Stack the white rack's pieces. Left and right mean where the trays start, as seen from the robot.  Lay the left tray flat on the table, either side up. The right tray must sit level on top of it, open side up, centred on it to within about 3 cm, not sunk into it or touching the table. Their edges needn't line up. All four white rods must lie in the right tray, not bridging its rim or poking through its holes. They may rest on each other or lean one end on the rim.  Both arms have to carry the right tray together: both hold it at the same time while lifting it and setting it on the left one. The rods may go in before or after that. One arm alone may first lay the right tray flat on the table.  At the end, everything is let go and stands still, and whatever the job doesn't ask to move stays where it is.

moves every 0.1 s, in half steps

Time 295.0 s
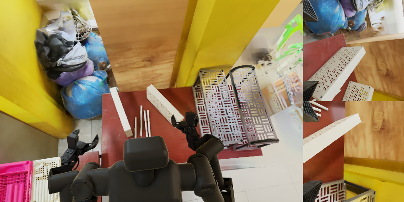C566 R547774356488559580599498517108e582758236 L409772327520556580596503474108e421739196

R493504508498496500500 L506504509498496500500
R489508515498492498500 L512508518498492498500
R478516529495484497494e543492554 L529512539496486499494e469532536
R466524540493478497494e556488578 L538520553494480499494e465558563
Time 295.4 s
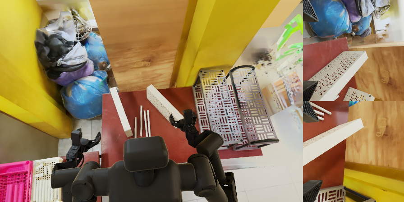C566 R544777358483561577597498523108e585758241 L410775330513559580598502483108e418743200

R481516533495484497495 L537508539498492498495
R476516530495484497490 L538506541497490497492
R467522538493478497492 L536518550493480497494
R467524544491476496494e541476585 L553512564497480495500e531582614
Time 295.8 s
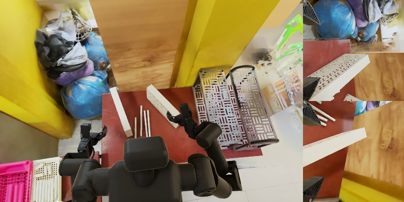C566 R538781365473565571593498537098e592756254 L417780338503564577600501495099e419757216

R469524546493476495491e540470587 L551512564497480497493e546570617
R468522548493476495493 L545516564495480497494
R467524546493478495494 L551516564495480495500
R468524548495478495492 L551518563493480495493
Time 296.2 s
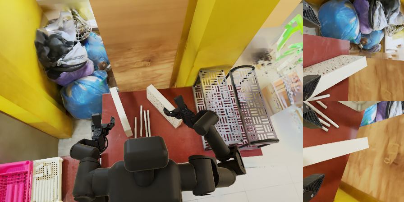C566 R530788375462570560584499554089e597750273 L426784352490567574599500514091e431769239

R467528544493478495493e508472574 L544524560491480496494e527518584
R467530544493480497495 L542524560491478496500
R474530541495486497495 L548528559493480495494
R478532531497490497500 L547532555493484497495
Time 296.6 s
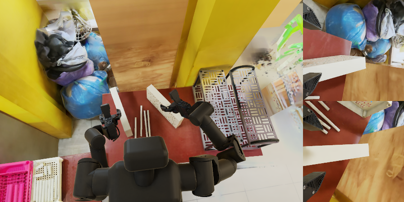C566 R525794382457574552577500564083e597747284 L432789362480571568596499529086e435771252

R479528525498490498500 L543530548493486497500
R485518516498494500500 L529518530496492499500
R492510512 L524518523498496498500
R493510508 L518520525e474498520
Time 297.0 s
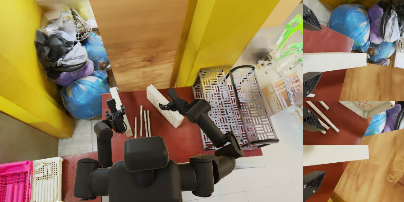C566 R522798386455574550574500567081e596746288 L439794370476573563593499537082e436771259

R495510505 L519520522498496500500e467498519
R495508505 L510516516
R497506505 L515512513498500500500
R497504503 L508510510
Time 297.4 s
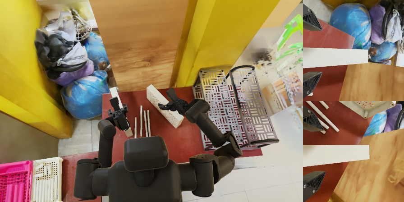C566 R521800387455574549574500567081e595747289 L441797373474574562592500539082e432771262

L508508508500498498500e468496511
L506508507e457496511
L499510506
L505508505
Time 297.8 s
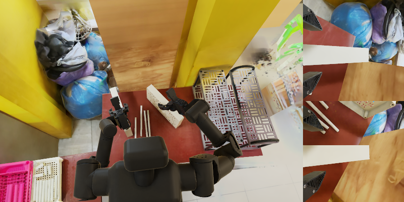C566 R521800387455574550574500567081e595747289 L442799374474574561592500540082e427770264

L505508505
L503506505e475496510
L503504503e475496508
hold
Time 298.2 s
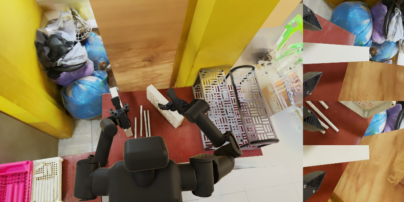C566 R521800387455574550574500567081e595747289 L443800375474574562592499539082e425770265

hold
hold
hold
R504510499 L502508502
R510518500 L507518503
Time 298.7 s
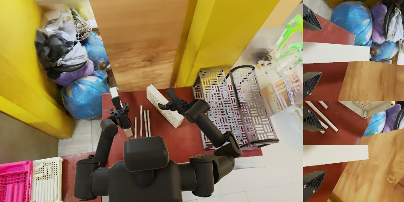C566 R521800387454574550574500567081e595747289 L443801375474574562592500540082e424770265

R511528495498502498489 L506524501500502500488
R507528496500502498489 L504526499500502500488e477496499
R502524498500500500492 L502524498498502500491e475496499
R501520496 L503518497
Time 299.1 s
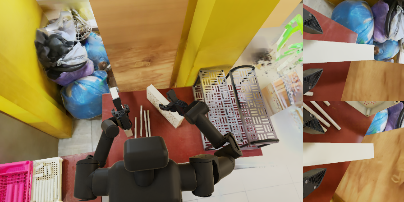C566 R522805387455574550574500567072e595747288 L444806375474574562592500539071e421769265

R503516497 L502512500
R503514497500500498494 L500512500500500500494
R502514498500500498494 L500512498500500500494
R500512498 L502512498e482496502
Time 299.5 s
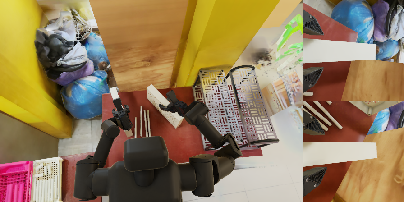C566 R522807387456574550574499567067e595748287 L444807375475574562592499539066e421769265

R502512498 L502514498e480496502
R501508496 L500508500
R501506496498500500460 L502502500500500500460
R500504498498500500460 L500500500500500500460
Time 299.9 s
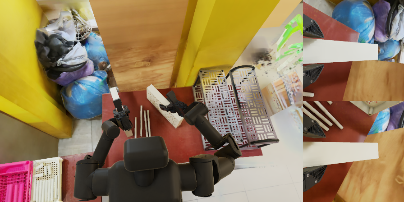C566 R522809387455574550574500567051e594748287 L444809375474574562592500539050e419769265

R500504500500500500460 L500502500500500500460
R500502498500500500460 L500502500500500500460
R502502498500500500460 L502502500500500500460
R502502498500500500460 L502502500500500500460
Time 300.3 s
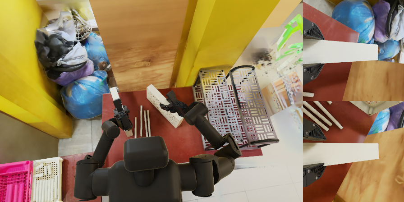C566 R522809387455574550574500567046e594748287 L444809375474574562592500539045e419769265

hold
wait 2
R502494498 L500494500
R502488498 L500486500
R502474498500504500490 L502472498500504500490
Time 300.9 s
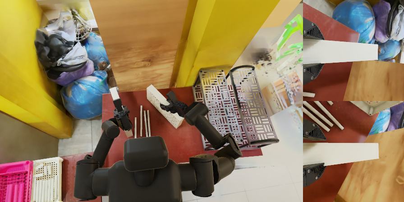C566 R523808386456575550575500566046e594748286 L444808375475575561593500538045e418768265

R500464498500508500490 L502462500502508500490
R496468493502518502490 L498470498502518500490
R495478487502526502490 L495480495502526502490
R494492475499530504490 L494488489502532502490
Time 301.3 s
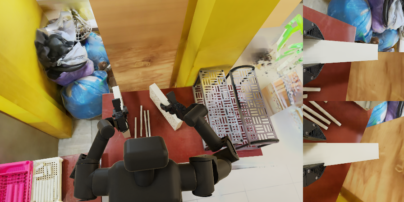C566 R523804384465575556584499554046e590753283 L445804373485575565597499523045e411766265

R495494477501534504490 L497494486502534502490
R496496474500534502490 L495496485500534502490
R492496471499534504490 L497494484500536502490
R494496475501534504490 L495494487502534502490
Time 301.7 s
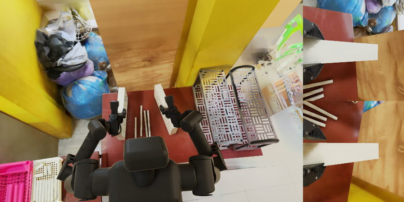C566 R524803379481575564595498531046e577763274 L446803370503574567600499496045e398760263

R494496473501534504490e442530460 L495496487502534502490
R494498473501534504490e451522464 L495502489500528502490
R494498475501532504490 L494508491500520502490
R493506477498526502490 L499516496500512500490
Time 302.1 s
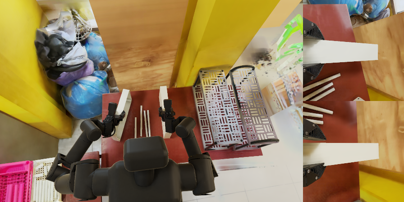C566 R525803374495574567600499509046e567768266 L446805368515574565598499479045e389754263

R493510485498518502490 L498522498
R494508493500510502490e512498497 L502518498
R497510497e532492505 L502508498
R502512500 L500502500
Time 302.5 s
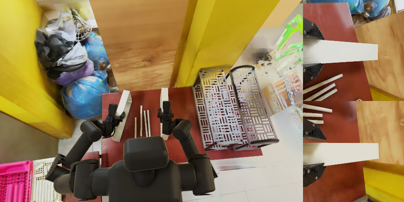C566 R524806372500575567600500500046e567768264 L445808368516575565597500477045e388754262

R500510502 L500502500
R498510502 L500504500
R500508500
R500506500e520494508 L500500500500500500525
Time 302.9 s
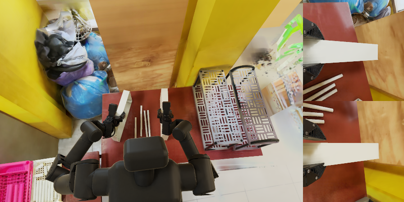C566 R524808372500575567600500500046e568768264 L445809368516574565597500477046e388754262

R500506502e525492509 L500498500500500500525
R501504504 L500498500500500500522
R498502502500502500526 L500498500500500500509
R500500500500502500526
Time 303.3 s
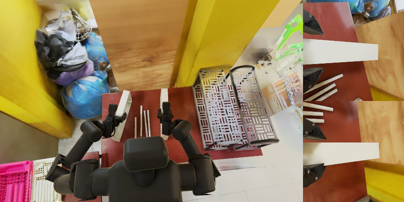C566 R524809372500574567600500500047e570767265 L446809368516574565597499477069e388754262

R500498500500500500522e512496508
R500496502500500500509e514494509
R501498504
hold
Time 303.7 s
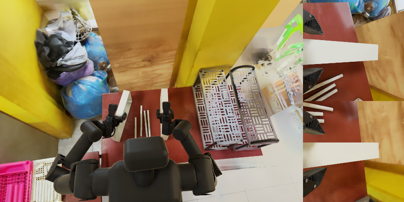C566 R524809372500575567600500500069e572766266 L445809368516575565597499477069e388754262

hold
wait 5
R500486500 L500488500
R500474500 L500476500
R500452502504498499500 L500456502503502503500
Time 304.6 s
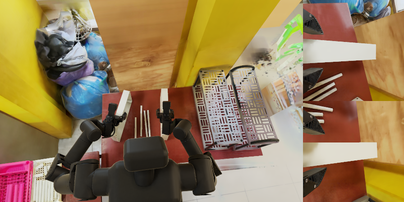C566 R524807372501575566600500500069e572766267 L446807367516575565597499477069e388754262

R500440502505496497500 L500444502503502505500
R505440503508492490500 L505446503507502513500
R509446504513490485500 L509454502510504518500
R513464501518486478500 L521476493511506524500
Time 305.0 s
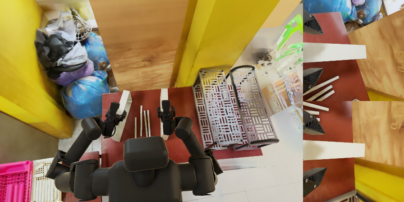C566 R526795372503570572599490505069e575765269 L445796368507572569596513476069e389754266

R512480497519482473500 L519490494515506530500e527518510
R511490494517478474496 L528500490513508530494
R511492494517478474496 L526500490513508532494
R513492493519480473494 L526500490513508532493
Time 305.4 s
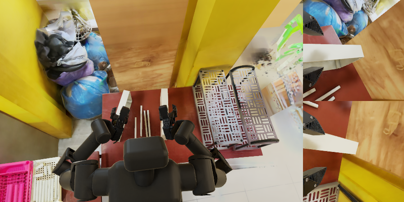C566 R529792372505560580595472515067e584760269 L448795367495566575590536475065e394757268

R510492492519480473500 L526502488513508530500
R510492490517480474495 L525502490511508530495
R510492492517480474500 L525502490511508532500
R511490494519480473500 L523502493513508532500e523508520
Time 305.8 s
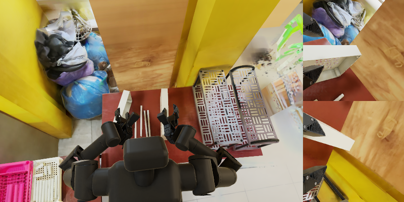C566 R532790372504547588585452522062e595753269 L451794365483555582578559476059e399760272

R511492494518480471500 L524504489513508532500e524508515
R511492494516480472500 L522504489512508534495
R511492494517480474500 L524506489511508532495
R511490494519480473494 L523504491513508532494
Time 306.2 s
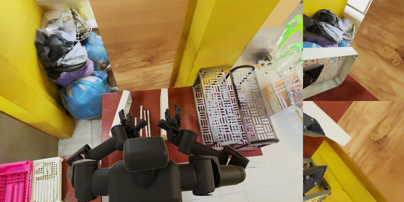C566 R535787371498532595567430525061e604744271 L455794364474539588557580481055e406762275

R513494493516480472494 L523504491511508532500
R513496495516480472493 L523504491511508532495e539518493
R513494495517480474500 L521504491514508534500e540518487
R515496493517480474495 L523512483509506533500
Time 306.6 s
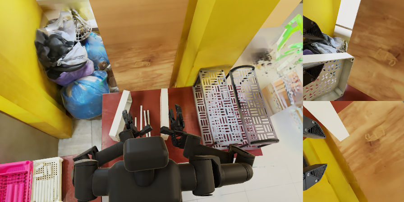C566 R537784370489520597549416523054e610737272 L458793362471522593534593488050e412765275

R515494495519482473500 L521512485509506533500
R516496497516482472500 L513516495511504532500
R515496495516482472500 L504528501512500534500
R516494497519482473495 L500540498508498529500
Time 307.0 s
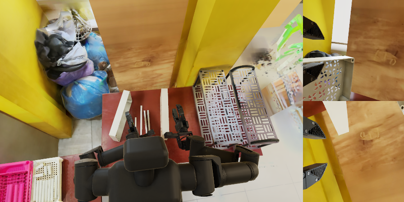C566 R540782369479509597528405515051e613731272 L460796362468507595511599497049e418766277

R515500495517480474500 L493548495505496523500
R509516496515480476500 L491540496506494517500
R504532499516478478500 L493532495503496512500
R496554499513478483500 L497518497
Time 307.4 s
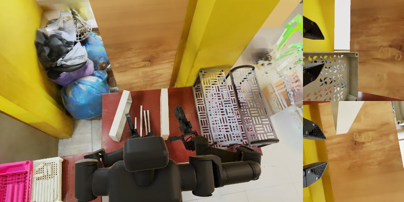C566 R541786369464502593510401506047e614728273 L458803362465500594500600500049e423768275

R492562500507480486500 L500506498e509508477
R490552500506484490500 L504502499e511508475
R492540502505488495500 L504508491
R492534500503490495500 L501504496
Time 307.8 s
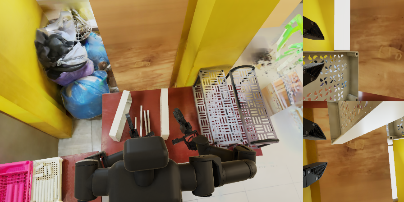C566 R539796368454501589504400503047e612733275 L458803362465499594500600501049e424768272

R492528502503492495500
R494522501503494497500
R494516501502494500500 Le509506477
R494514499502494500500 Le511506475
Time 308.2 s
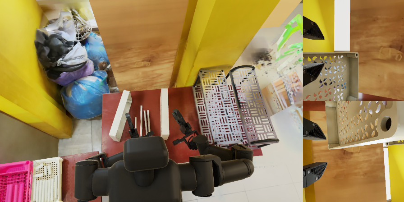C566 R538801368449500586502400501047e610735276 L458803362465499594500600501049e424769271

R496510501 L502508491
R496510499502498498500
R494508499502496498500
R494510501
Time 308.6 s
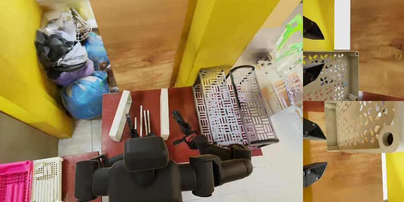C566 R538803368448500585500400500047e609736276 L458804361465500594500600500049e425769269

R496508501502496500500
R496504499
Le506502490
Le506502490
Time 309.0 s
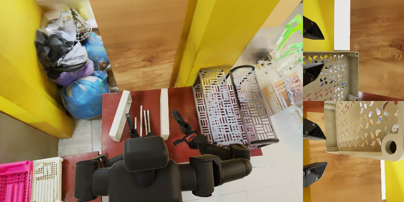C566 R538804368446500584500400500047e608737277 L458803362465499594500600501049e425769269

L502502498
hold
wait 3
R484500503500496500492 L487500507500496500490
R471500506500494500492 L474500514500492500490
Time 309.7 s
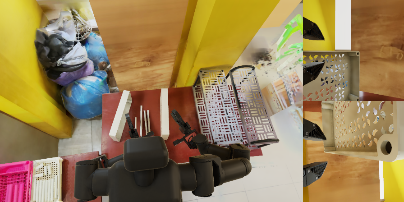C566 R535804369445500583500400500044e608738277 L457804362463500593500600500044e426769268

R461500511500492500481 L463500518500490500480
R463500510500490500485 L465500520500490500484
R469498509500492500490 L469500517500490500489
R475500508500494500500 L474500514500492500500
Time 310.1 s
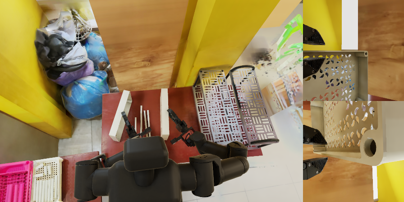C566 R529804370440500580500400500028e606739280 L451804365458500591500600500027e426769269

R479500505500494500500 L480500511500494500500
R485500505500496498493 L484500510500496500494
R489500505500496498493 L487500507500496500494
R488500503500496500495 L489500506500496500495
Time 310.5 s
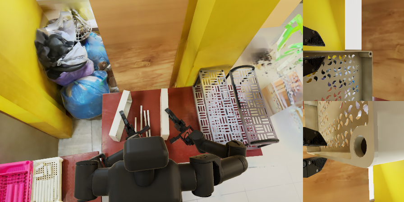C566 R525803371437500578500400500022e605740281 L447804367454500589500600500021e426769270

R491502504 L491500506
R491502504 L491500506
R490500502500498500500 L489500505500498500500
R492500502 L491500504e505502495
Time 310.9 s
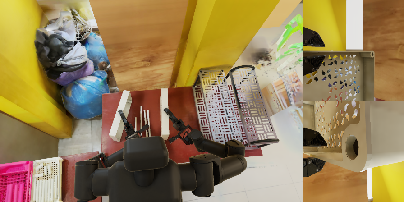C566 R523803371436500577500400500022e604741282 L445803368453500588500600500020e426769270

R497502503500498500479 L495500503500498500480e507502494
R498502502500500500479 L500506498500498500480
R500500502500500500487 L500504498500500500488
hold
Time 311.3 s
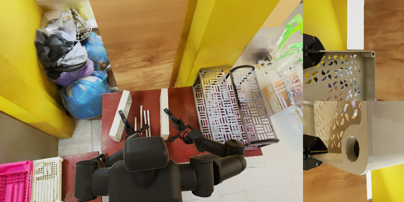C566 R522804372435499576500400500003e604741282 L445804369452500588500600500002e427769270

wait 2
R500492500499500496499 L496494501500500498498
R498486500499500494499 L494486501499500496498
R493478497501500485499 L488478501497498488498
R486470493502500479499 L480474500498498480498
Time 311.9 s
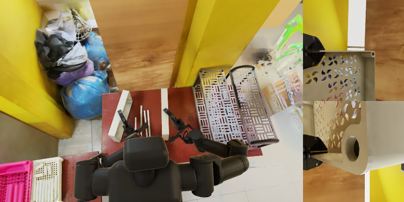C566 R521802371436506576491400501003e606738282 L444801368452505588507600498002e423769269

R480476486502500473499 L467478501496496474498
R480486482501500467499 L460490496495492470498
R479496478500500465499 L458496495495492466498
R479498480502500465499 L456502495494492464498
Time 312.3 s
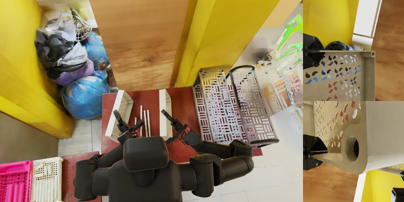C566 R517801368440523576466406500003e610734280 L436801368452521585530595494002e416768265

R479508480500500465499 L454506496497492466498
R480514482500500465499 L457512493497492466498
R480518484502500465499 L457518491495492466498
R478520482501500467499 L457518493497492466498
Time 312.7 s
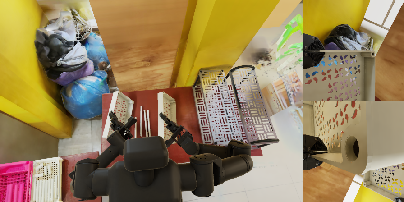C566 R515805364447537577443418500003e609734281 L430804366455535582551585492002e410767259

R480526482501500467499 L456522493497492466498
R482530483500500465499 L457528491497492466498
R484536485500500465499 L459532491499492467498
R486538485502500465499 L461536488499492467498
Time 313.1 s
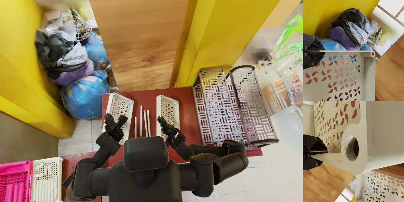C566 R512814360461551577421439501003e604739284 L422811365463549579574567493002e405764249

R488542484500500463499 L460540486497492466498
R488546484500500463499 L460540486497492466498
R491548486500500465499 L461544488497492468498e498490455
R492552483500500465499 L464548487499492467498e503492458
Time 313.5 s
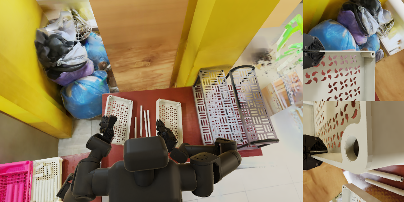C566 R511823357475559577408460501003e599744287 L417819363473558576588548495002e403762242

R497556484500500463499 L468552485499492466498
R497560484500498463499 L467556483499492466498
R499562486500498465499 L470558484499492467498
R501562487499500469499 L474558483497492470498
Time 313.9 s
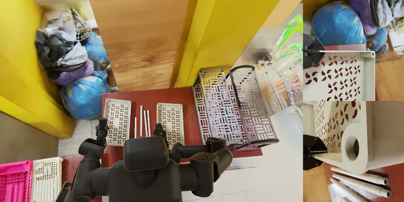C566 R511837353494564577401490501003e589751290 L412832360487565575598521499002e403760235

R498540492500500482499e468526495 L481538490498494480498
R498528492500500490499e479518490 L484532493500494484498
R503526495500502492499 L491534496502496483498
R502524498501502494499 L490538492499496486498
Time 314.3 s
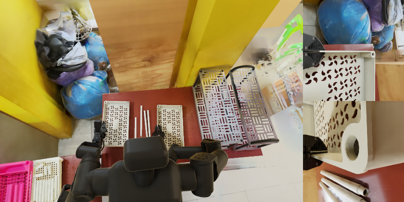C566 R511844352500564577400498501003e583755289 L410839358494567574600508502002e404760234

R500516498499500496499 L493526495499496488498
R500510498 L494518499500498492498
R500506500 L494516501501498494498
R500504500 L497514503
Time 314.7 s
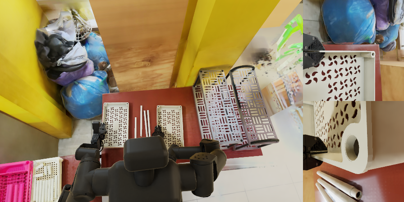C566 R511846352500564577400500501003e582756289 L409843357496567574600503503002e404761235

R500504498 L499510504501498496498
R500504498 L501506504
L500506502
R500502500500502500519 L500508502
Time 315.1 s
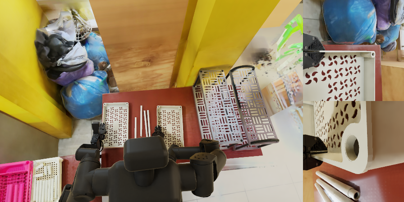C566 R511846352501564576400500501004e582756289 L408845357497567574600501504002e405761235

R500500500500500500519 L500510502
R500498500500500500515 L500508502
R500498500500500500506 L500506498500500498518
R500500498 L501506496500500498518
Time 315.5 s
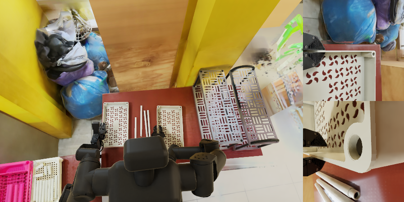C566 R511846352501564576400500501020e581756289 L409846358498567575600500503009e405761236

L500502498500500500515
L500502498500500500506
hold
hold
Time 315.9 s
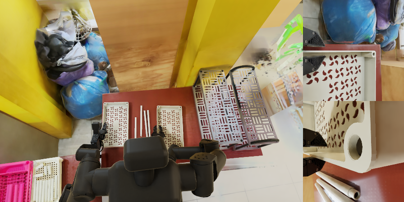C566 R511846352501564577400500501020e581756289 L409846358498566575600500503019e405761236

hold
R500488500 L500488498
R500476500 L500472500
R496456501 L498440498
R494440499498500500500 L497416497
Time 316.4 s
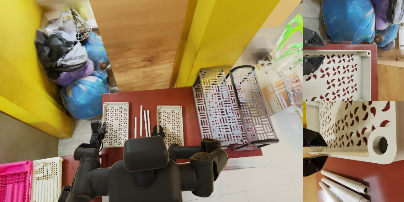C566 R511842351501565576400501501020e584755290 L409841357498567574600499503020e404760233

R471440496490498502500 L497408488
R454448494484498501500 L498408480
R437464493480498502500 L499438478
R426482492478496503500 L497462486
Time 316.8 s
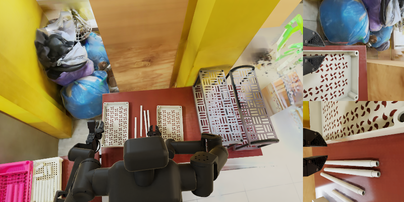C566 R502833348500575566400501500020e582752296 L409823353498567575600500503020e400755227

R439488493482496502500 L499482488
R439492493484498500506 L497490497e507500494
R434500488480498500506 Le508504498
R437498491482498502505
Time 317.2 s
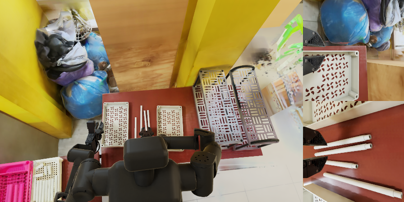C566 R489833344499584554400500498024e573753301 L409822352498567574600500503020e401755225

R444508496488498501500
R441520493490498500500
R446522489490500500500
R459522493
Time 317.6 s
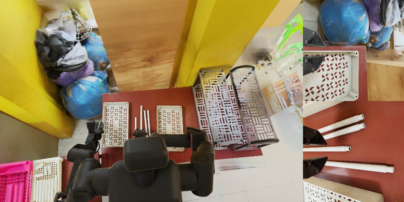C566 R478837343499588548400500497026e563755303 L409822352498567575600500503020e401755225

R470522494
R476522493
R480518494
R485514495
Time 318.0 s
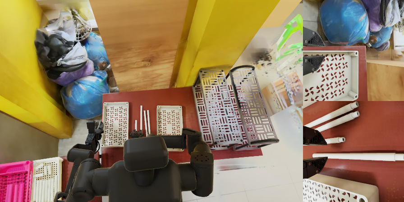C566 R473841342499588548400500497026e558757302 L409822352498567575600500503020e401755225

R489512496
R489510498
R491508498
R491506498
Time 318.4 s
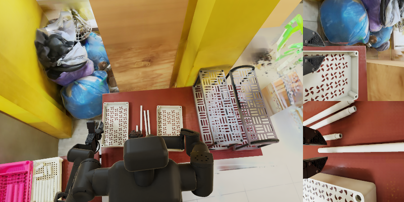C566 R472842341499588548400500497026e556758301 L409822352498567575600500503020e401755225

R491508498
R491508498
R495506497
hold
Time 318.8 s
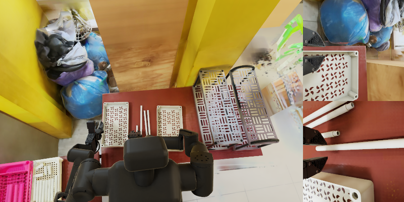C566 R470843341499588548400500497026e554758301 L409822352498567575600500503020e401755225

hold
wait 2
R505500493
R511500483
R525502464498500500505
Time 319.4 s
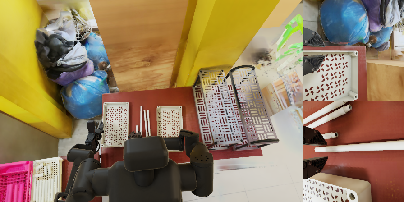C566 R472843338498588548400499498026e556759300 L409822352498567575600500503020e401755225

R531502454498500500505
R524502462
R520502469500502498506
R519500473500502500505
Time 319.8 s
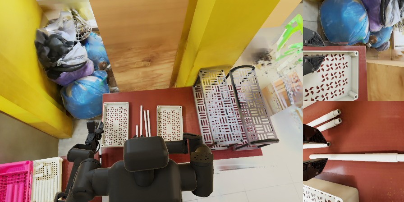C566 R477844332499588548400500498032e561760297 L409822352498567575600500503020e401755225

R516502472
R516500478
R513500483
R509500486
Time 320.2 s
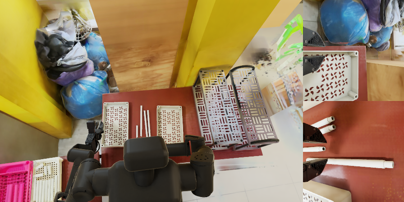C566 R479844327499588547400499498034e564760295 L409822352498567575600500503020e401755225

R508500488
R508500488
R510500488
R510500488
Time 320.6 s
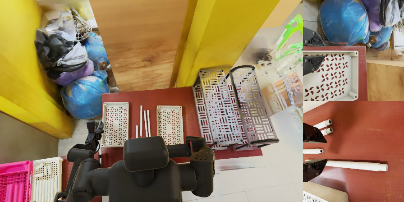C566 R481844325499588547400499498034e565760294 L409822352498567575600500503020e401755225

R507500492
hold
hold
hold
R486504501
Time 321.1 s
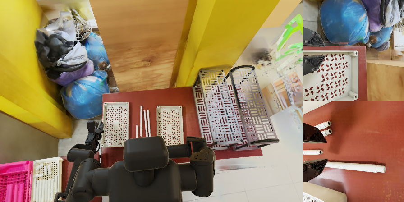C566 R481844325499588547400500498034e565760293 L409822352498567575600500503020e401755225

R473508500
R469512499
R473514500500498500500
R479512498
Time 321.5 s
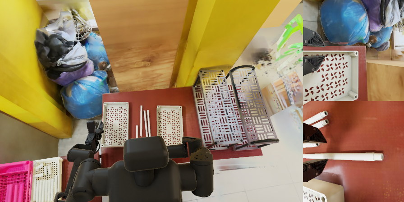C566 R475846325498588547400499498034e560762293 L409822352498567575600500503020e401755225

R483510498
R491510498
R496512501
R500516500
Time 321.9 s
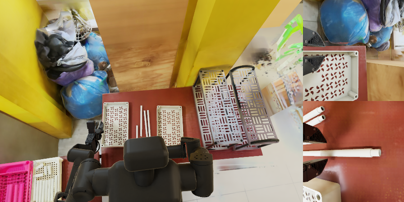C566 R474848324498588547400499497034e558762293 L409822352498567575600500503020e401755225

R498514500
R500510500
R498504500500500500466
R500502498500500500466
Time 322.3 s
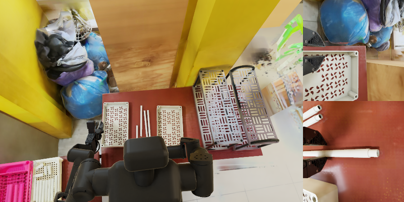C566 R474850324498588547400500498018e558763292 L409822352498567575600500503020e401755225

R498500498500500500477
R500500498500498500489
R500500498500498500489
R500502500500500500489
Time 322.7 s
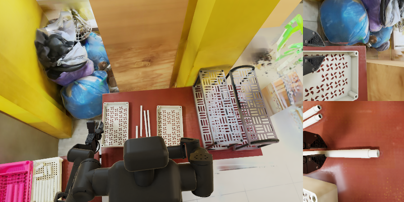C566 R474850324498588547400499497013e558763292 L409822352498567575600500503020e401755225

R505490503
R509478504
R518452508
R525432513
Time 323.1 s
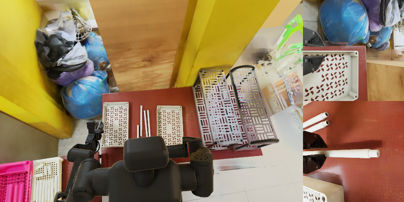C566 R476845324499588547400500497013e561761294 L409822352498567575600500503020e401755225

R542430523
R557436528
R568460530
R566480529
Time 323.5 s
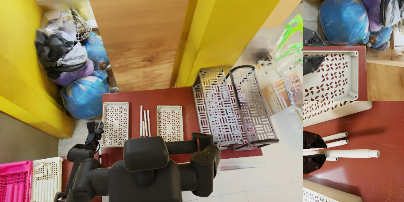C566 R489833329498588547400499497013e575755297 L409822352498567575600500503020e401755225

R561490525
R563494525500502498490
R565496527
R568498528
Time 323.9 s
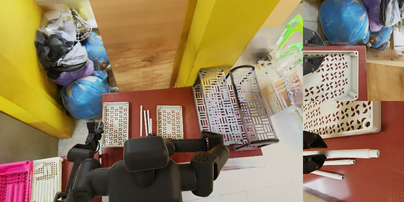C566 R502832334499588547400500498013e586749297 L409822352498567575600500503020e401755225

R570498528
R570498528500502500490
R570498528
R568498528
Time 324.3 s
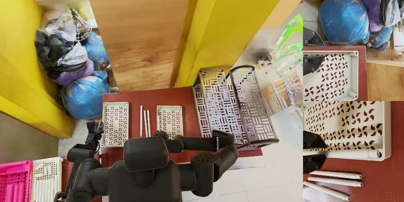C566 R515833339499588547400500499013e596742295 L409822352498567575600500503020e401755225

R570498528502502500490
R570498528
R569506526
R567514526
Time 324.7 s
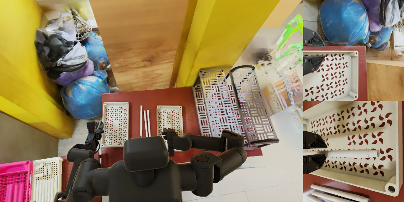C566 R527833343499588547400499499013e603735292 L409822352498567575600500503020e401755225

R563518525
R556528522500504498490
R549536520e505502487
R542536515
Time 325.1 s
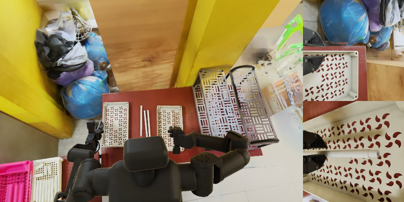C566 R539839348500588547400499500013e606733290 L409822352498567575600500503020e401755225

R532528507
R522524507
R518522506
R513520505
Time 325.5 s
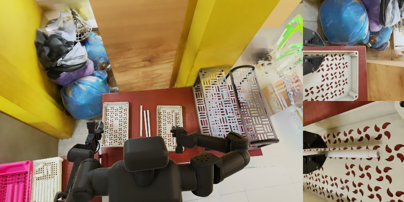C566 R543844349500588547400500501013e606733289 L409822352498567575600500503020e401755225

R511518504
R509514502
R507512503
R505510503
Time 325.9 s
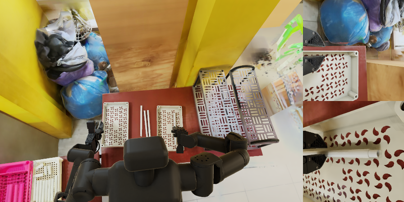C566 R545847350500588547400500501013e606734289 L409822352498567575600500503020e401755225

R505510503
R504512501
R502508500
R500504500500500500514
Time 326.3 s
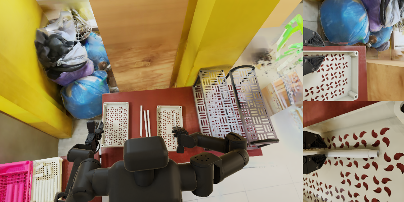C566 R546848350500588547400500501014e605735289 L409821352498567575600500503020e401755225

R498500502500500500510
R498500500500500500508
hold
hold
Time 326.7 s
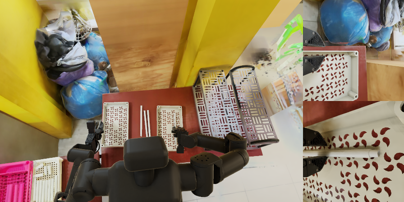C566 R546848350500588547400500501022e605735289 L409821352498567575600500503020e401755225

hold
R498486500
R500472500
R488454503
R476440503500498500500
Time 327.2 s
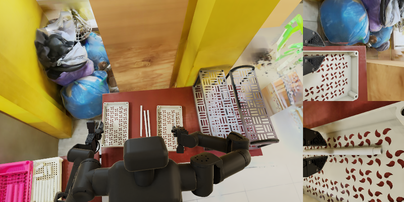C566 R545842349501588547400501501022e607733289 L409821352498567575600500503020e401755225

R449452501500496502507
R436470500500496502507
R436482496500496502505
R436490498500496502508
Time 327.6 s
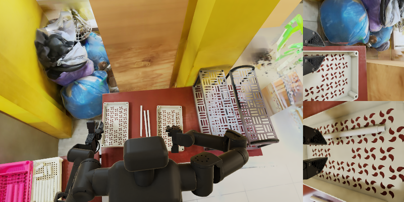C566 R533836349499588547400500499028e604734292 L409821352498567575600500503020e401755225

R430496497500494502507
R423498496500494500505
R452500498
R451500499500498502507
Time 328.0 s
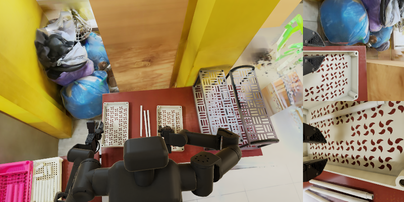C566 R521836348498588547400500496034e597740296 L409821352498567575600500503020e401755225

R442502498500498500507
R423500494500494500505
R452500496
R452502498500496500507e468524503
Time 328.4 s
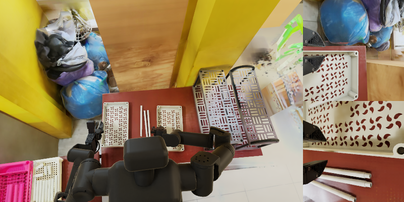C566 R509836347497588547400500493040e590745299 L409821352498567575600500503020e401755225

R444506498500498500506e458530505
R433504494500498502505
R458504497
R471512498
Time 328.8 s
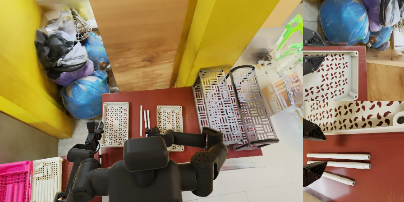C566 R499837346496588547400500492045e582749300 L409821352498567575600500503020e401755225

R477520499500498500500
R477520497
R483518498
R485514497
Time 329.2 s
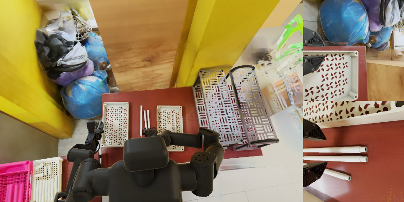C566 R495840346496588547400500491046e578751300 L409821352498567575600500503020e401755225

R491508498
R496510499
R498514502
R500516500
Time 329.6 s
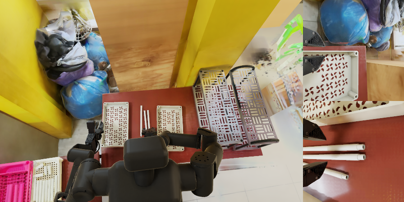C566 R494842346495588547400500491046e577752300 L409821352498567575600500503020e401755225

R500514500
R500512498
R500506500
hold
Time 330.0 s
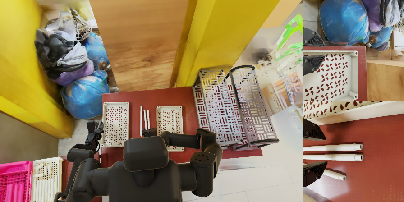C566 R494844346496588547400500491046e576753300 L409821352498567575600500503020e401755225

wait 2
R498512500
R498520500
R502522498
R502512498
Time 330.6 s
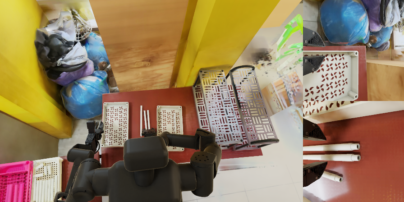C566 R494847346495588547400500491046e575754299 L409821352498567575600500503020e401755225

R500510498
R500512500
R502514500
R500514500
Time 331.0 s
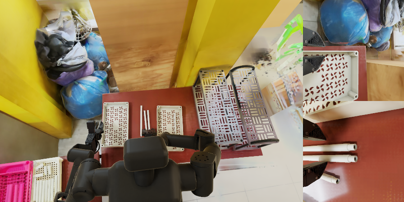C566 R494849346495588547400500491046e574754299 L409821352498567575600500503020e401755225

R500510498
R500502498500500500460
R501498496500500500460
R501496496498498500465
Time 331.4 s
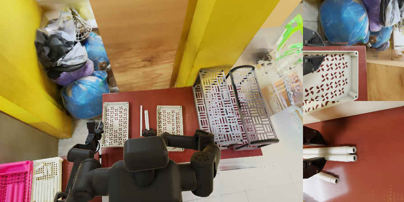C566 R494850346495588548400500491026e574755299 L409821352498567575600500503020e401755225

R501498496498500498476
R502500498500500500476
R500500500500500500476
hold
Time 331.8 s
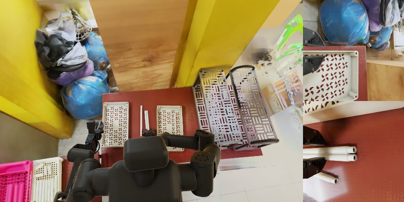C566 R494850346495588547400500491026e574754299 L409821352498567575600500503020e401755225

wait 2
R500488500 L511502502
R500476500 L523506503
R504456501 L547514508496500499500
R513442501 L564518511494500499500
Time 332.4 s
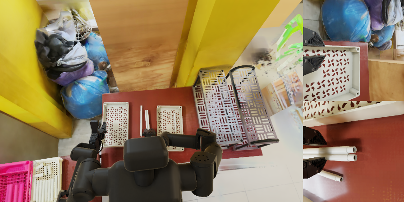C566 R494845345496588547400500491026e576753299 L413823353497568573600500504020e403757227

R509456502 L552510511
R523470501500502502490 L552512511496502499500
R540474495 L560518511492500500500
R548474496500504500490 L571516515491500498500
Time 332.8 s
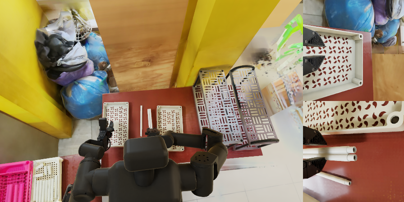C566 R499838345496588547400500492026e583750299 L425826355497571570600500504020e408761232

R556482494500506500490 L569516515489502498506
R566492492500506500490 L569516517490502500506
R572500490500506500490 L571514517490502500505
R572502490502506500490 L573516515489502498505
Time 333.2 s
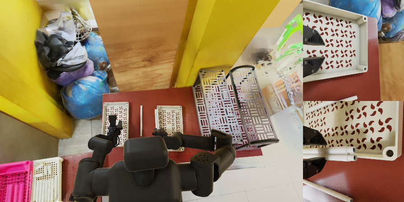C566 R514836343498588547400500496026e593744295 L440831358498577564600501503026e418767241

R571504488500506500490 L571514517489500498500
R569506487500506500490 L569516515489500498500
R561516491 L571516515491502498500e523510550
R553528490 L569518514490502500500e517506551
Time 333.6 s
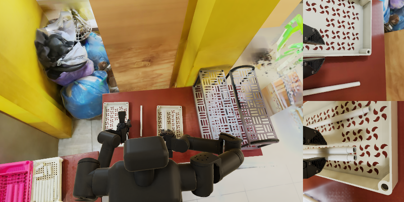C566 R526838341499588548400499499026e601740290 L454834360498582557600500503028e426770251

R551532491498504498490 L565516514490502500500
R541536493 L571516515489502498505
R525538494 L569520514490500500505
R519536494 L562518513492500500500e521498549
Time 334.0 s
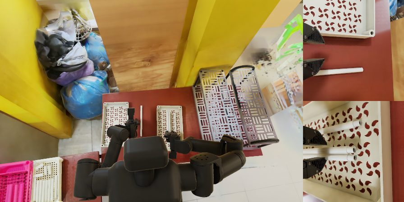C566 R533844341500588547400500501026e603739287 L466837363498585552600500503032e434771259

R511522495 L541510507e494498538
R506510499 L523512509497502503500
R502506500 L526516507
R500506500 L532512505496500499500
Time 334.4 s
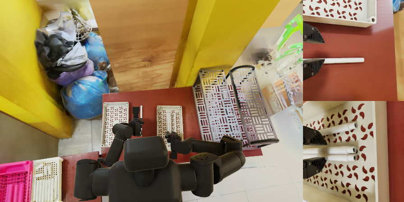C566 R535847340501588547400500501026e602740287 L475840364499587549600500502033e435771266

R500506498 L525512503e490496527
R500504498 L517508504e478496529
R500504498 L507510505
R500502500502500502514 L509508502
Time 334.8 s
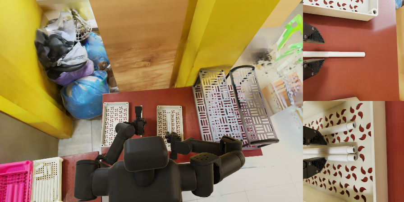C566 R534848340500588547400500501026e602740287 L478842365499588548600500503033e434770270

R500500500502500502510 L508508500498502500500
R502502498500500500508 L508506500e478494523
L509506502e473494526
L501508504
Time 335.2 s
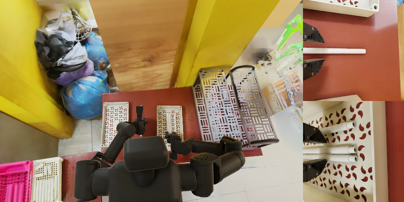C566 R534848340500588547400500501034e602740287 L480843365500588547600499502033e431769273

L504506501
L502504500
Le488496511
Le488496509
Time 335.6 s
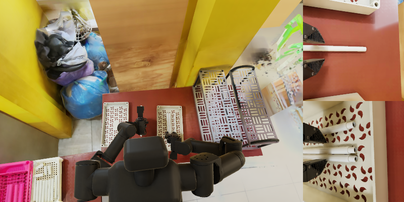C566 R534848340500588547400500501034e602740287 L482843365500588547600499502033e431769274

L494502501
L496502499
L496502499
L496502499
L496502499
L496502499
hold
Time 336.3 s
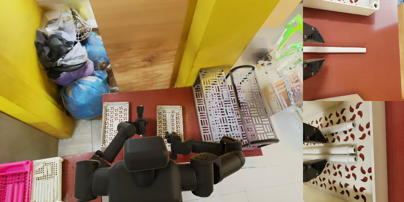C566 R534848340500588547400500501034e602740287 L481844366500588547600499502033e430769274

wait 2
R502488500 L498514500
R502476502 L498528500
R515458511506500501500 L500532500
R529446520512500499500 L502530500e490494519
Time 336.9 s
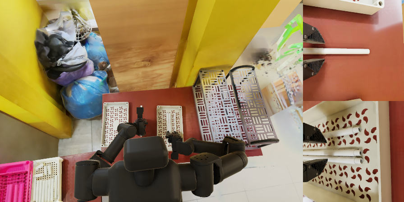C566 R537843341500587549400500501034e605737285 L481849365500588547600499502033e430769275

R549454526516500499500 L504516501500500500467e486494520
R556466531518500500500 L496504501500500502467
R557476524516500500500 L498502498498500500478
R547486518512500499500 L497502497498500500488
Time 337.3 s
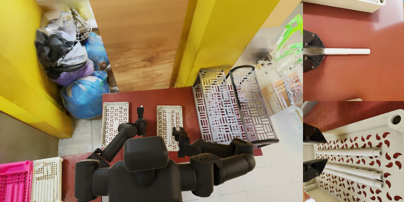C566 R546836346500581559400500500034e611731282 L481850366500588548600499502013e428768277

R540492514508500500500 L497502497498500500488e485494514
R534496513506502501500 L497504497500500500488e481494515
R529496512 L498504500
R521496510504500499500
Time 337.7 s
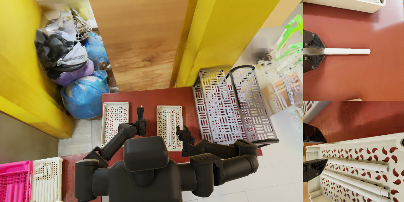C566 R554835349500578563400499501034e613728280 L481850366500588548600499502013e426767279

R519496510
R514498507
R512498508 Le488494513
R510498508 Le485492516
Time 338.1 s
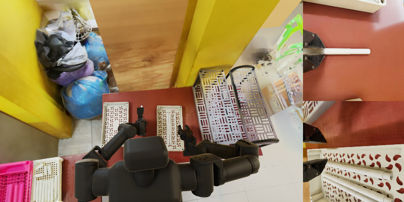C566 R556835350500577564400500500034e614726279 L481850366500588548600499503013e425767280

R510498508 L498502498
R510498506 L498502498
R510498508 L498502498
R508498507 L498502498
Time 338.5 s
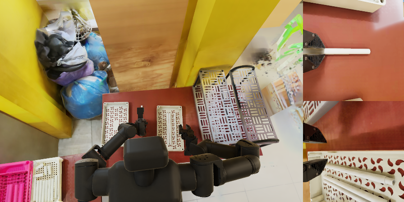C566 R558835351500577564400500501034e614726279 L481850366500588548600499502013e424766281

R503498505 L498502498
L498502498
L498502498
hold
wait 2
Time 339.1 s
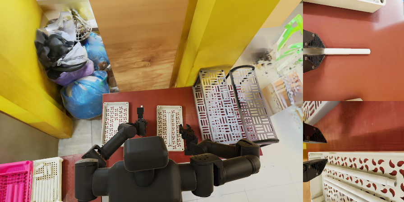C566 R558835351500577564400500501034e614726279 L481850366500588548600499502013e424766281

hold
L503490497
L509478494
L527446494
L539422491
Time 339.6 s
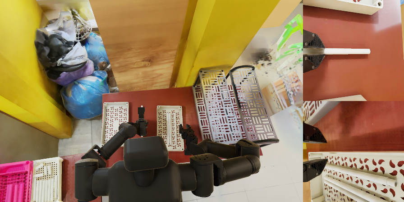C566 R558835351500577564400500501034e614726279 L482843364498588547600501502013e424766280

L562424486503500493490
L580436480502502489490
L584462473499502488490e523502503
L581482476501502487490e521502504
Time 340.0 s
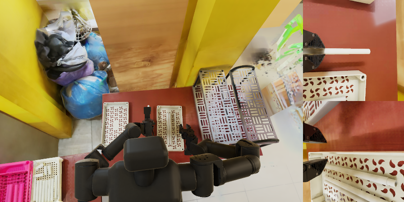C566 R558835351500577564400500501034e614726279 L495833360502588547600496502013e428767280

L575490477501504487490
L548494487500502492490
L548500485500500492490
L563502480500500490490
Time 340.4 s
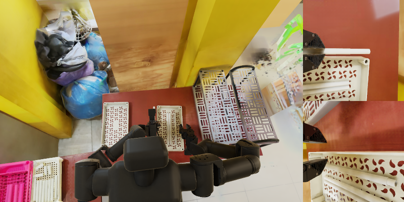C566 R558835351500577564400500501034e614726279 L505833357508588547600491501013e432768279

L578502473499502488490e528500504
L569518477500502490490e525498509
L556530484503502493490
L546530486501502496490
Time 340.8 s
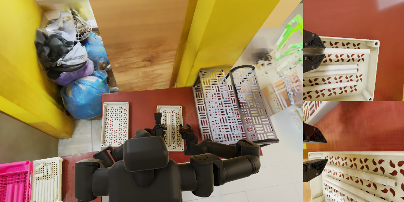C566 R558835351500577564400500501034e614726279 L519838352514587547599484500013e438768279

L530518489
L520516496
L516520499e504494518
L518522496e500492520
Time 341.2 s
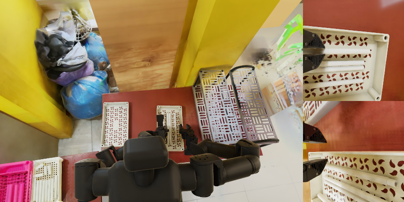C566 R558835351500577564400500501034e614726279 L522843350515587546599483500013e440767280

L511516504
L511510502
L513506501
L513504501
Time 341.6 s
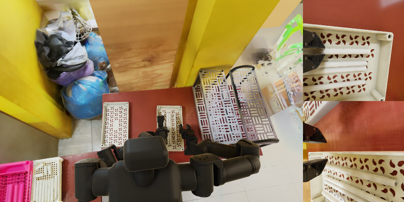C566 R558835351500577564400500501034e614726279 L523846350514587547599484500013e441767282

L511500502e497494515
L511498502e496494519
L505502505
L505506503
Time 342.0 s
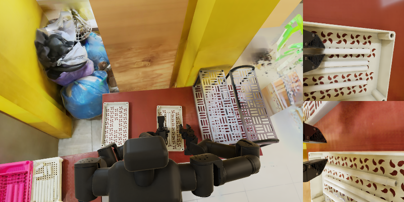C566 R558835351500577564400500501034e614726279 L523847350515587547599484500013e441766284

L507502503
L509496502501500496514
L509494502501500496510
L506494501500500498507e497494515
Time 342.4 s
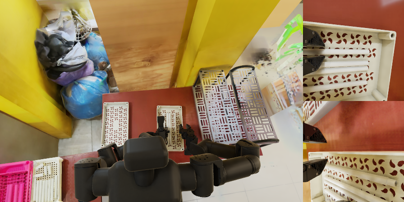C566 R558835351500577564400500501034e614726279 L524848350515587546599483500020e441766284

L506494501e497494515
L505494505
L505496503
L505496503
L505494503
L505494503
L504496501
L504496501
L504496501
L504496501
L504496501
L504498501
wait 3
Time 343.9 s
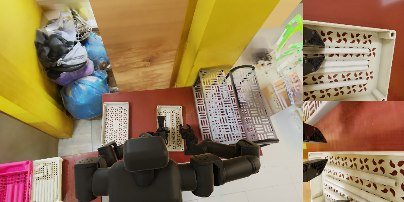C566 R558835351500577564400500501034e614726279 L524848350516587547598483500021e441765286

hold
hold
hold
hold
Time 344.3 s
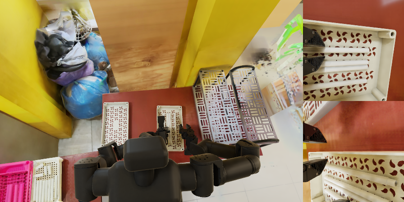C566 R558835351500577564400500501034e614726279 L524848350516587547598482500021e441765286

hold
hold
L500490492
L502480481
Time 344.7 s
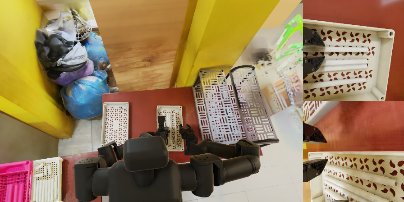C566 R558835351500577564400500501034e614726279 L525846349516587547598482500021e440765285

L502470465502504500500
L502464454502510500500
L503472458504522499500
L503482467506530499500
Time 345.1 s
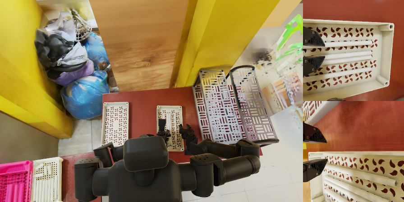C566 R558835351500577564400500501034e614726279 L526840342522586547598482488021e434766284

L497490476506534501500
L500494480508536500500
L499496484508536500505
L498496482508536500505
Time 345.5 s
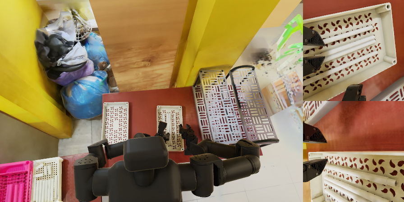C566 R558835351500577564400500501034e614726279 L527838337535583544591482462023e425763288

L497494484510536500505
L496496482508536500500
L496498482508536500500
L499496484508536500500
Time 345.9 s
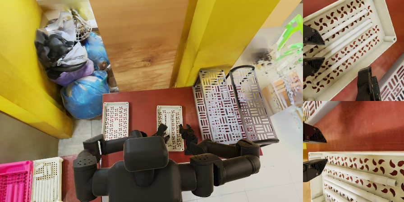C566 R558835351500577564400500501034e614726279 L527837333547580538577484438027e419759293

L498498482508536500500
L497496484508538500500
L494498483508538500500
L497496484508536500500
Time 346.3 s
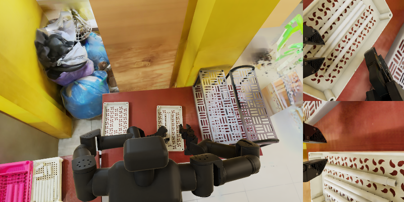C566 R558835351500577564400500501034e614726279 L528836329557577528557488419027e415755299

L496498482508536500505
L496496482508536500505e487482515
L494498483508536500505e488484513
L498496482508534498500
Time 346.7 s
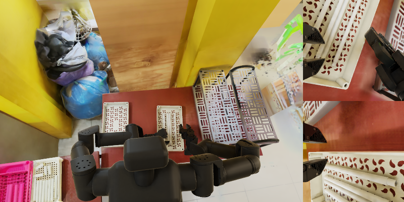C566 R558835351500577564400500501034e614726279 L528836325564575516532493406032e413751303

L497498484508534500500
L496498482508536500500
L499498476508534500500
L499498467508530500500
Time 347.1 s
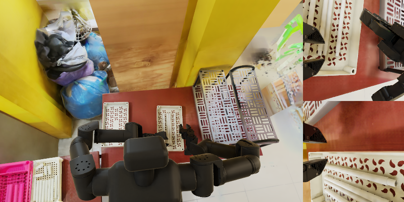C566 R558835351500577564400500501034e614726279 L528835320567574504508498400033e412746307

L502498461504518499500
L502500463502508500500
L501500467
L499502469500504500500
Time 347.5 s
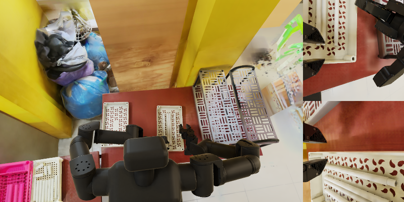C566 R558835351500577564400500501034e614726279 L529834315567574501501500400033e412746308

L499502476
L498504480e495510487
L499502484e495512487
L499502484
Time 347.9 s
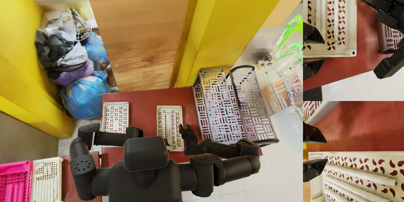C566 R558835351500577564400500501034e614726279 L529835310567574500500500400033e411747306

L499500488
L497502488
L497502488
L498502490
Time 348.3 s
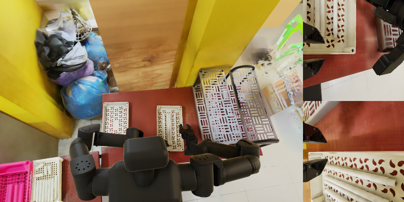C566 R558835351500577564400500501034e614726279 L529834309568574500500501400033e411748305

L497502495
L497502497
L497502497
L497502497
L497504497
L498502498
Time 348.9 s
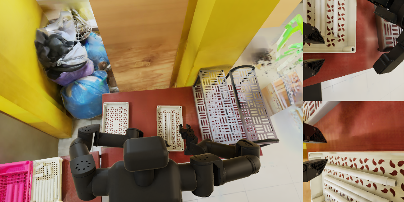C566 R558835351500577564400500501034e614726279 L529835308567574500500500400033e411748305

hold
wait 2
R500512498 L498514498
R500524498 L498526498
R499530496502500500492 L497532497498502502493
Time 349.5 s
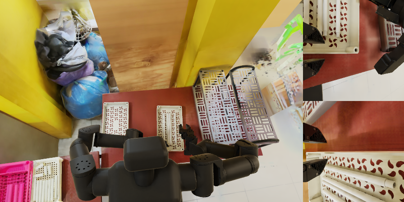C566 R558837352500577564400500501033e613727280 L528838308567574500500500400032e411749304

R499528496502500500492 L501526496498502500493
R499526494500500500494 L502522498500500500495
R501520496 L499520496
R502516498 L503514497
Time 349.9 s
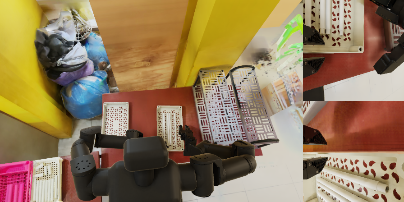C566 R558842351500576565400500501027e612730280 L528842308567574500500500400027e413750303

R500512498500500500493 L504512499500500500493
R500510498500500500493 L502510498500500498493
R499512496498500500495 L501510496500500498495
R502512498 L499512496
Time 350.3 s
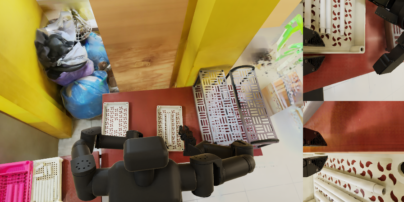C566 R558844351500576564400500501022e611732280 L528844308567574500500500400020e414751303

R500510498 L500510498
R502508498500500500479 L502506498500502500480
R499506496500500500479 L503504497500502500480
R501504496500500500488 L504502499500500500488
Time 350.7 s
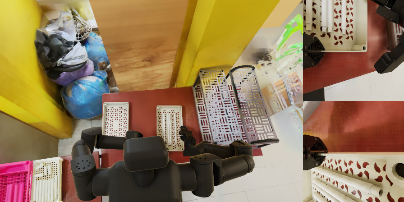C566 R558845351500576564400500501003e610732280 L528845308567574500500500400002e414751302

hold
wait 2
R500494498 L502492500
R499486496 L502484500
R492468500 L495466503
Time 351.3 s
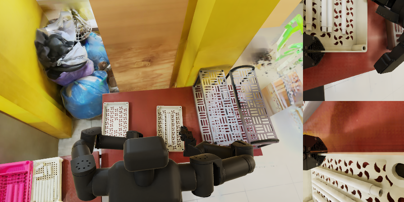C566 R558844350500577564400500501003e611731280 L528843307567574499499499400002e412751303

R485452505 L487452507
R467440509 L472440512
R453434510 L458436513
R439448513502498500499 L448450514
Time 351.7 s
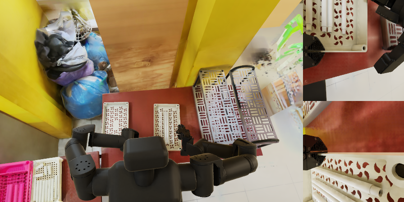C566 R552834350501577564400500501003e612728281 L522834307567574499499499400002e405746304

R434462515502496500499 L443464513502496500498e438476479
R443476511 L451476509e449484474
R441486511500494502499 L453484508502494500498
R433492513500494502499 L444492508502494500498
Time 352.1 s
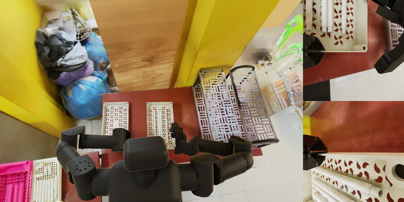C566 R538829353498577564400500497003e608732285 L509829308567575501502500400002e393741299

R433494513500494500499 L444494508502494498498
R433496513500494500499 L444496508500494500498
R430496516502494500499 L441498511502494500498
R432496515502494500499e463536516 L443498511502494500498
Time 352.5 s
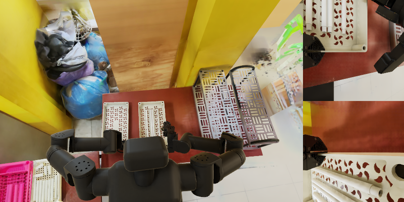C566 R526829354496577564400500494003e602738290 L499829309567574504506500400002e385736294

R429496514500494502499e461534517 L443498509500494500498
R429496512500494502499 L440498507500494500498e459480456
R429496512500494500499 L443498509502494500498e463482455
R429496514500494500499 L443498509502492500498
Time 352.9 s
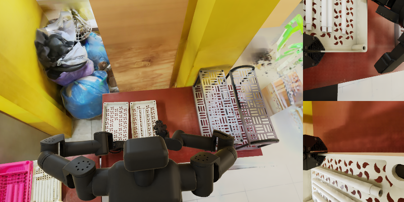C566 R510829357493577564401500489003e593745295 L485828310567574507511500401002e376731285

R427496514502494502499 L440498507500492500498
R431496511502494502499 L442498507500494500498
R431496511500494500499 L443498509500494500498
R427496514500494500499 L441500509502494500498
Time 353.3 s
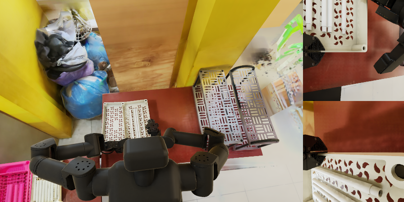C566 R496829359490577563401500485003e582749299 L473828311566574510515499401002e370726279

R429496514500494500499 L441500509502494500498
R429496512500494500499 L442500507500494500498
R427496512502494500499 L440500507500492500498
R429496512502494502499 L442500507502494500498e484480465
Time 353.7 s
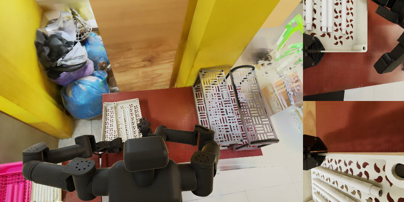C566 R481829361488577563402500481003e571752304 L461828312566574513520500402002e366720273

R429496512500494502499 L443500509502494500498
R427496514500492500499 L441498509500492500498
R429494514500494500499 L441498509500494500498
R433496513500494500499 L444502508500494502498
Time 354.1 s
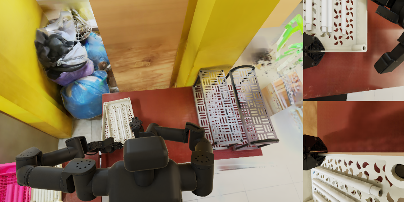C566 R467829363485577562403500476003e559753307 L449828313565574516524499403002e364716267

R439500511 L450504507
R449500509502496500499 L456504506500496500498
R467498507 L472502504
R475502506 L480506504502496500498
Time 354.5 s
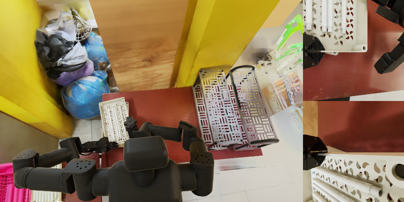C566 R458829364483577562404500474003e551753308 L441829314565574518526500404002e363714265

R477508507500498502499 L482512504
R479508505 L484512503
R487506505 L489508505
R493506504 L494510501
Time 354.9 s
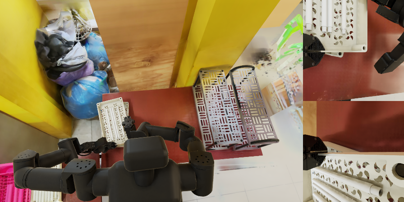C566 R455831364482577562404500473003e547753308 L438831315564574519528500404002e363715265

R497508503 L498512502
R498508502 L500512502
R498508502 L500510502
R498506502 L500508500
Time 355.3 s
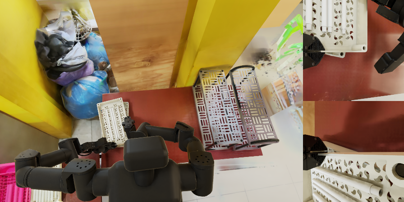C566 R455833365482577562404500473003e546754308 L438833315564574519527500404002e364716266

R498504502 L500508500
R498506502 L502508502
R500504502 L502506502
L502504500
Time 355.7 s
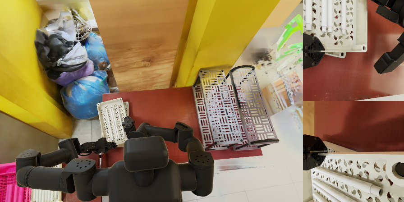C566 R454834365482576562404500473003e546754307 L438834315565574519528500404002e364717266

L502504500
L502504500
L502504500
L502504500
L502504500
L502504500
R500502500500498500523 L502502500498500500522
R500500500500498500523 L502502500498500500522
R502498502500500498518 L504498499500500500518
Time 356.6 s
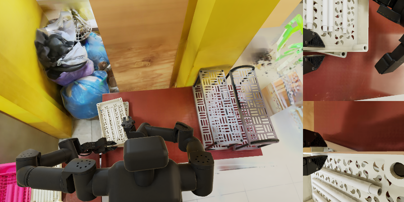C566 R454834365482577562404499472020e546754308 L438834315564574518528500404019e364716266

R502496502500500498507 L504496501502500500507
R500482502 L500486502
R500470502 L500476500
R507442503502500502505 L498452500
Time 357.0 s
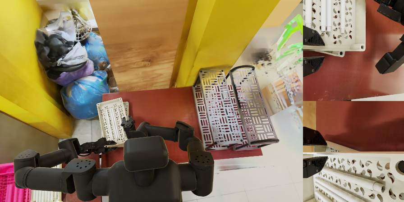C566 R455830364482577562404500472024e548753309 L438831314564574519528500404023e363713264

R514422499502500502505 L496430499
R533418493500500502520 L482420492500500500520
R552422484500500500518 L474418483500500500520
R566432481502500500531 L464428477502500500534
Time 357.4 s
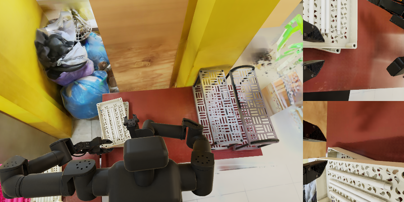C566 R463815361483577562404500473044e558750311 L434815311564574518528500404043e361702256

R567438477502498502523 L463436473502500500524
R553458482500500500522 L471458480500500500522
R535472490500500500512 L483472489502500500513
R514484497500498500507 L493486495502500500507
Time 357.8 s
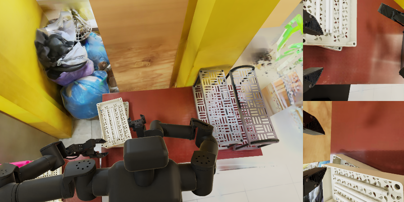C566 R472807357482577561404500472068e569748310 L428807307564574519528500404068e361694248

R507494503 L498496498
R501496504
hold
hold
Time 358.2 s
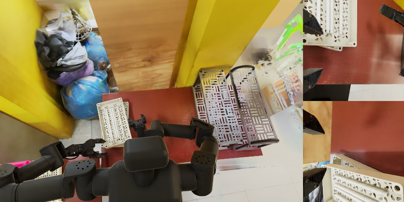C566 R472807358482577561404500472070e570747310 L428807307564574519528500404069e361693248

hold
hold
hold
hold
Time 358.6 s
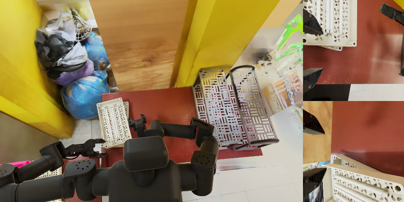C566 R472807358482577561404500472070e570747310 L428807307564574519528500404069e361693248

hold
hold
hold
hold
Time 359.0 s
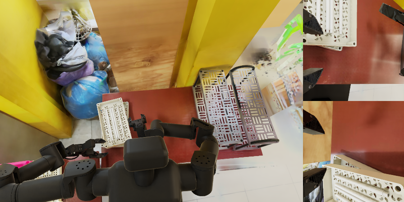C566 R472807358482577561404500472070e570747310 L428807307564574519528500404069e361693248

done
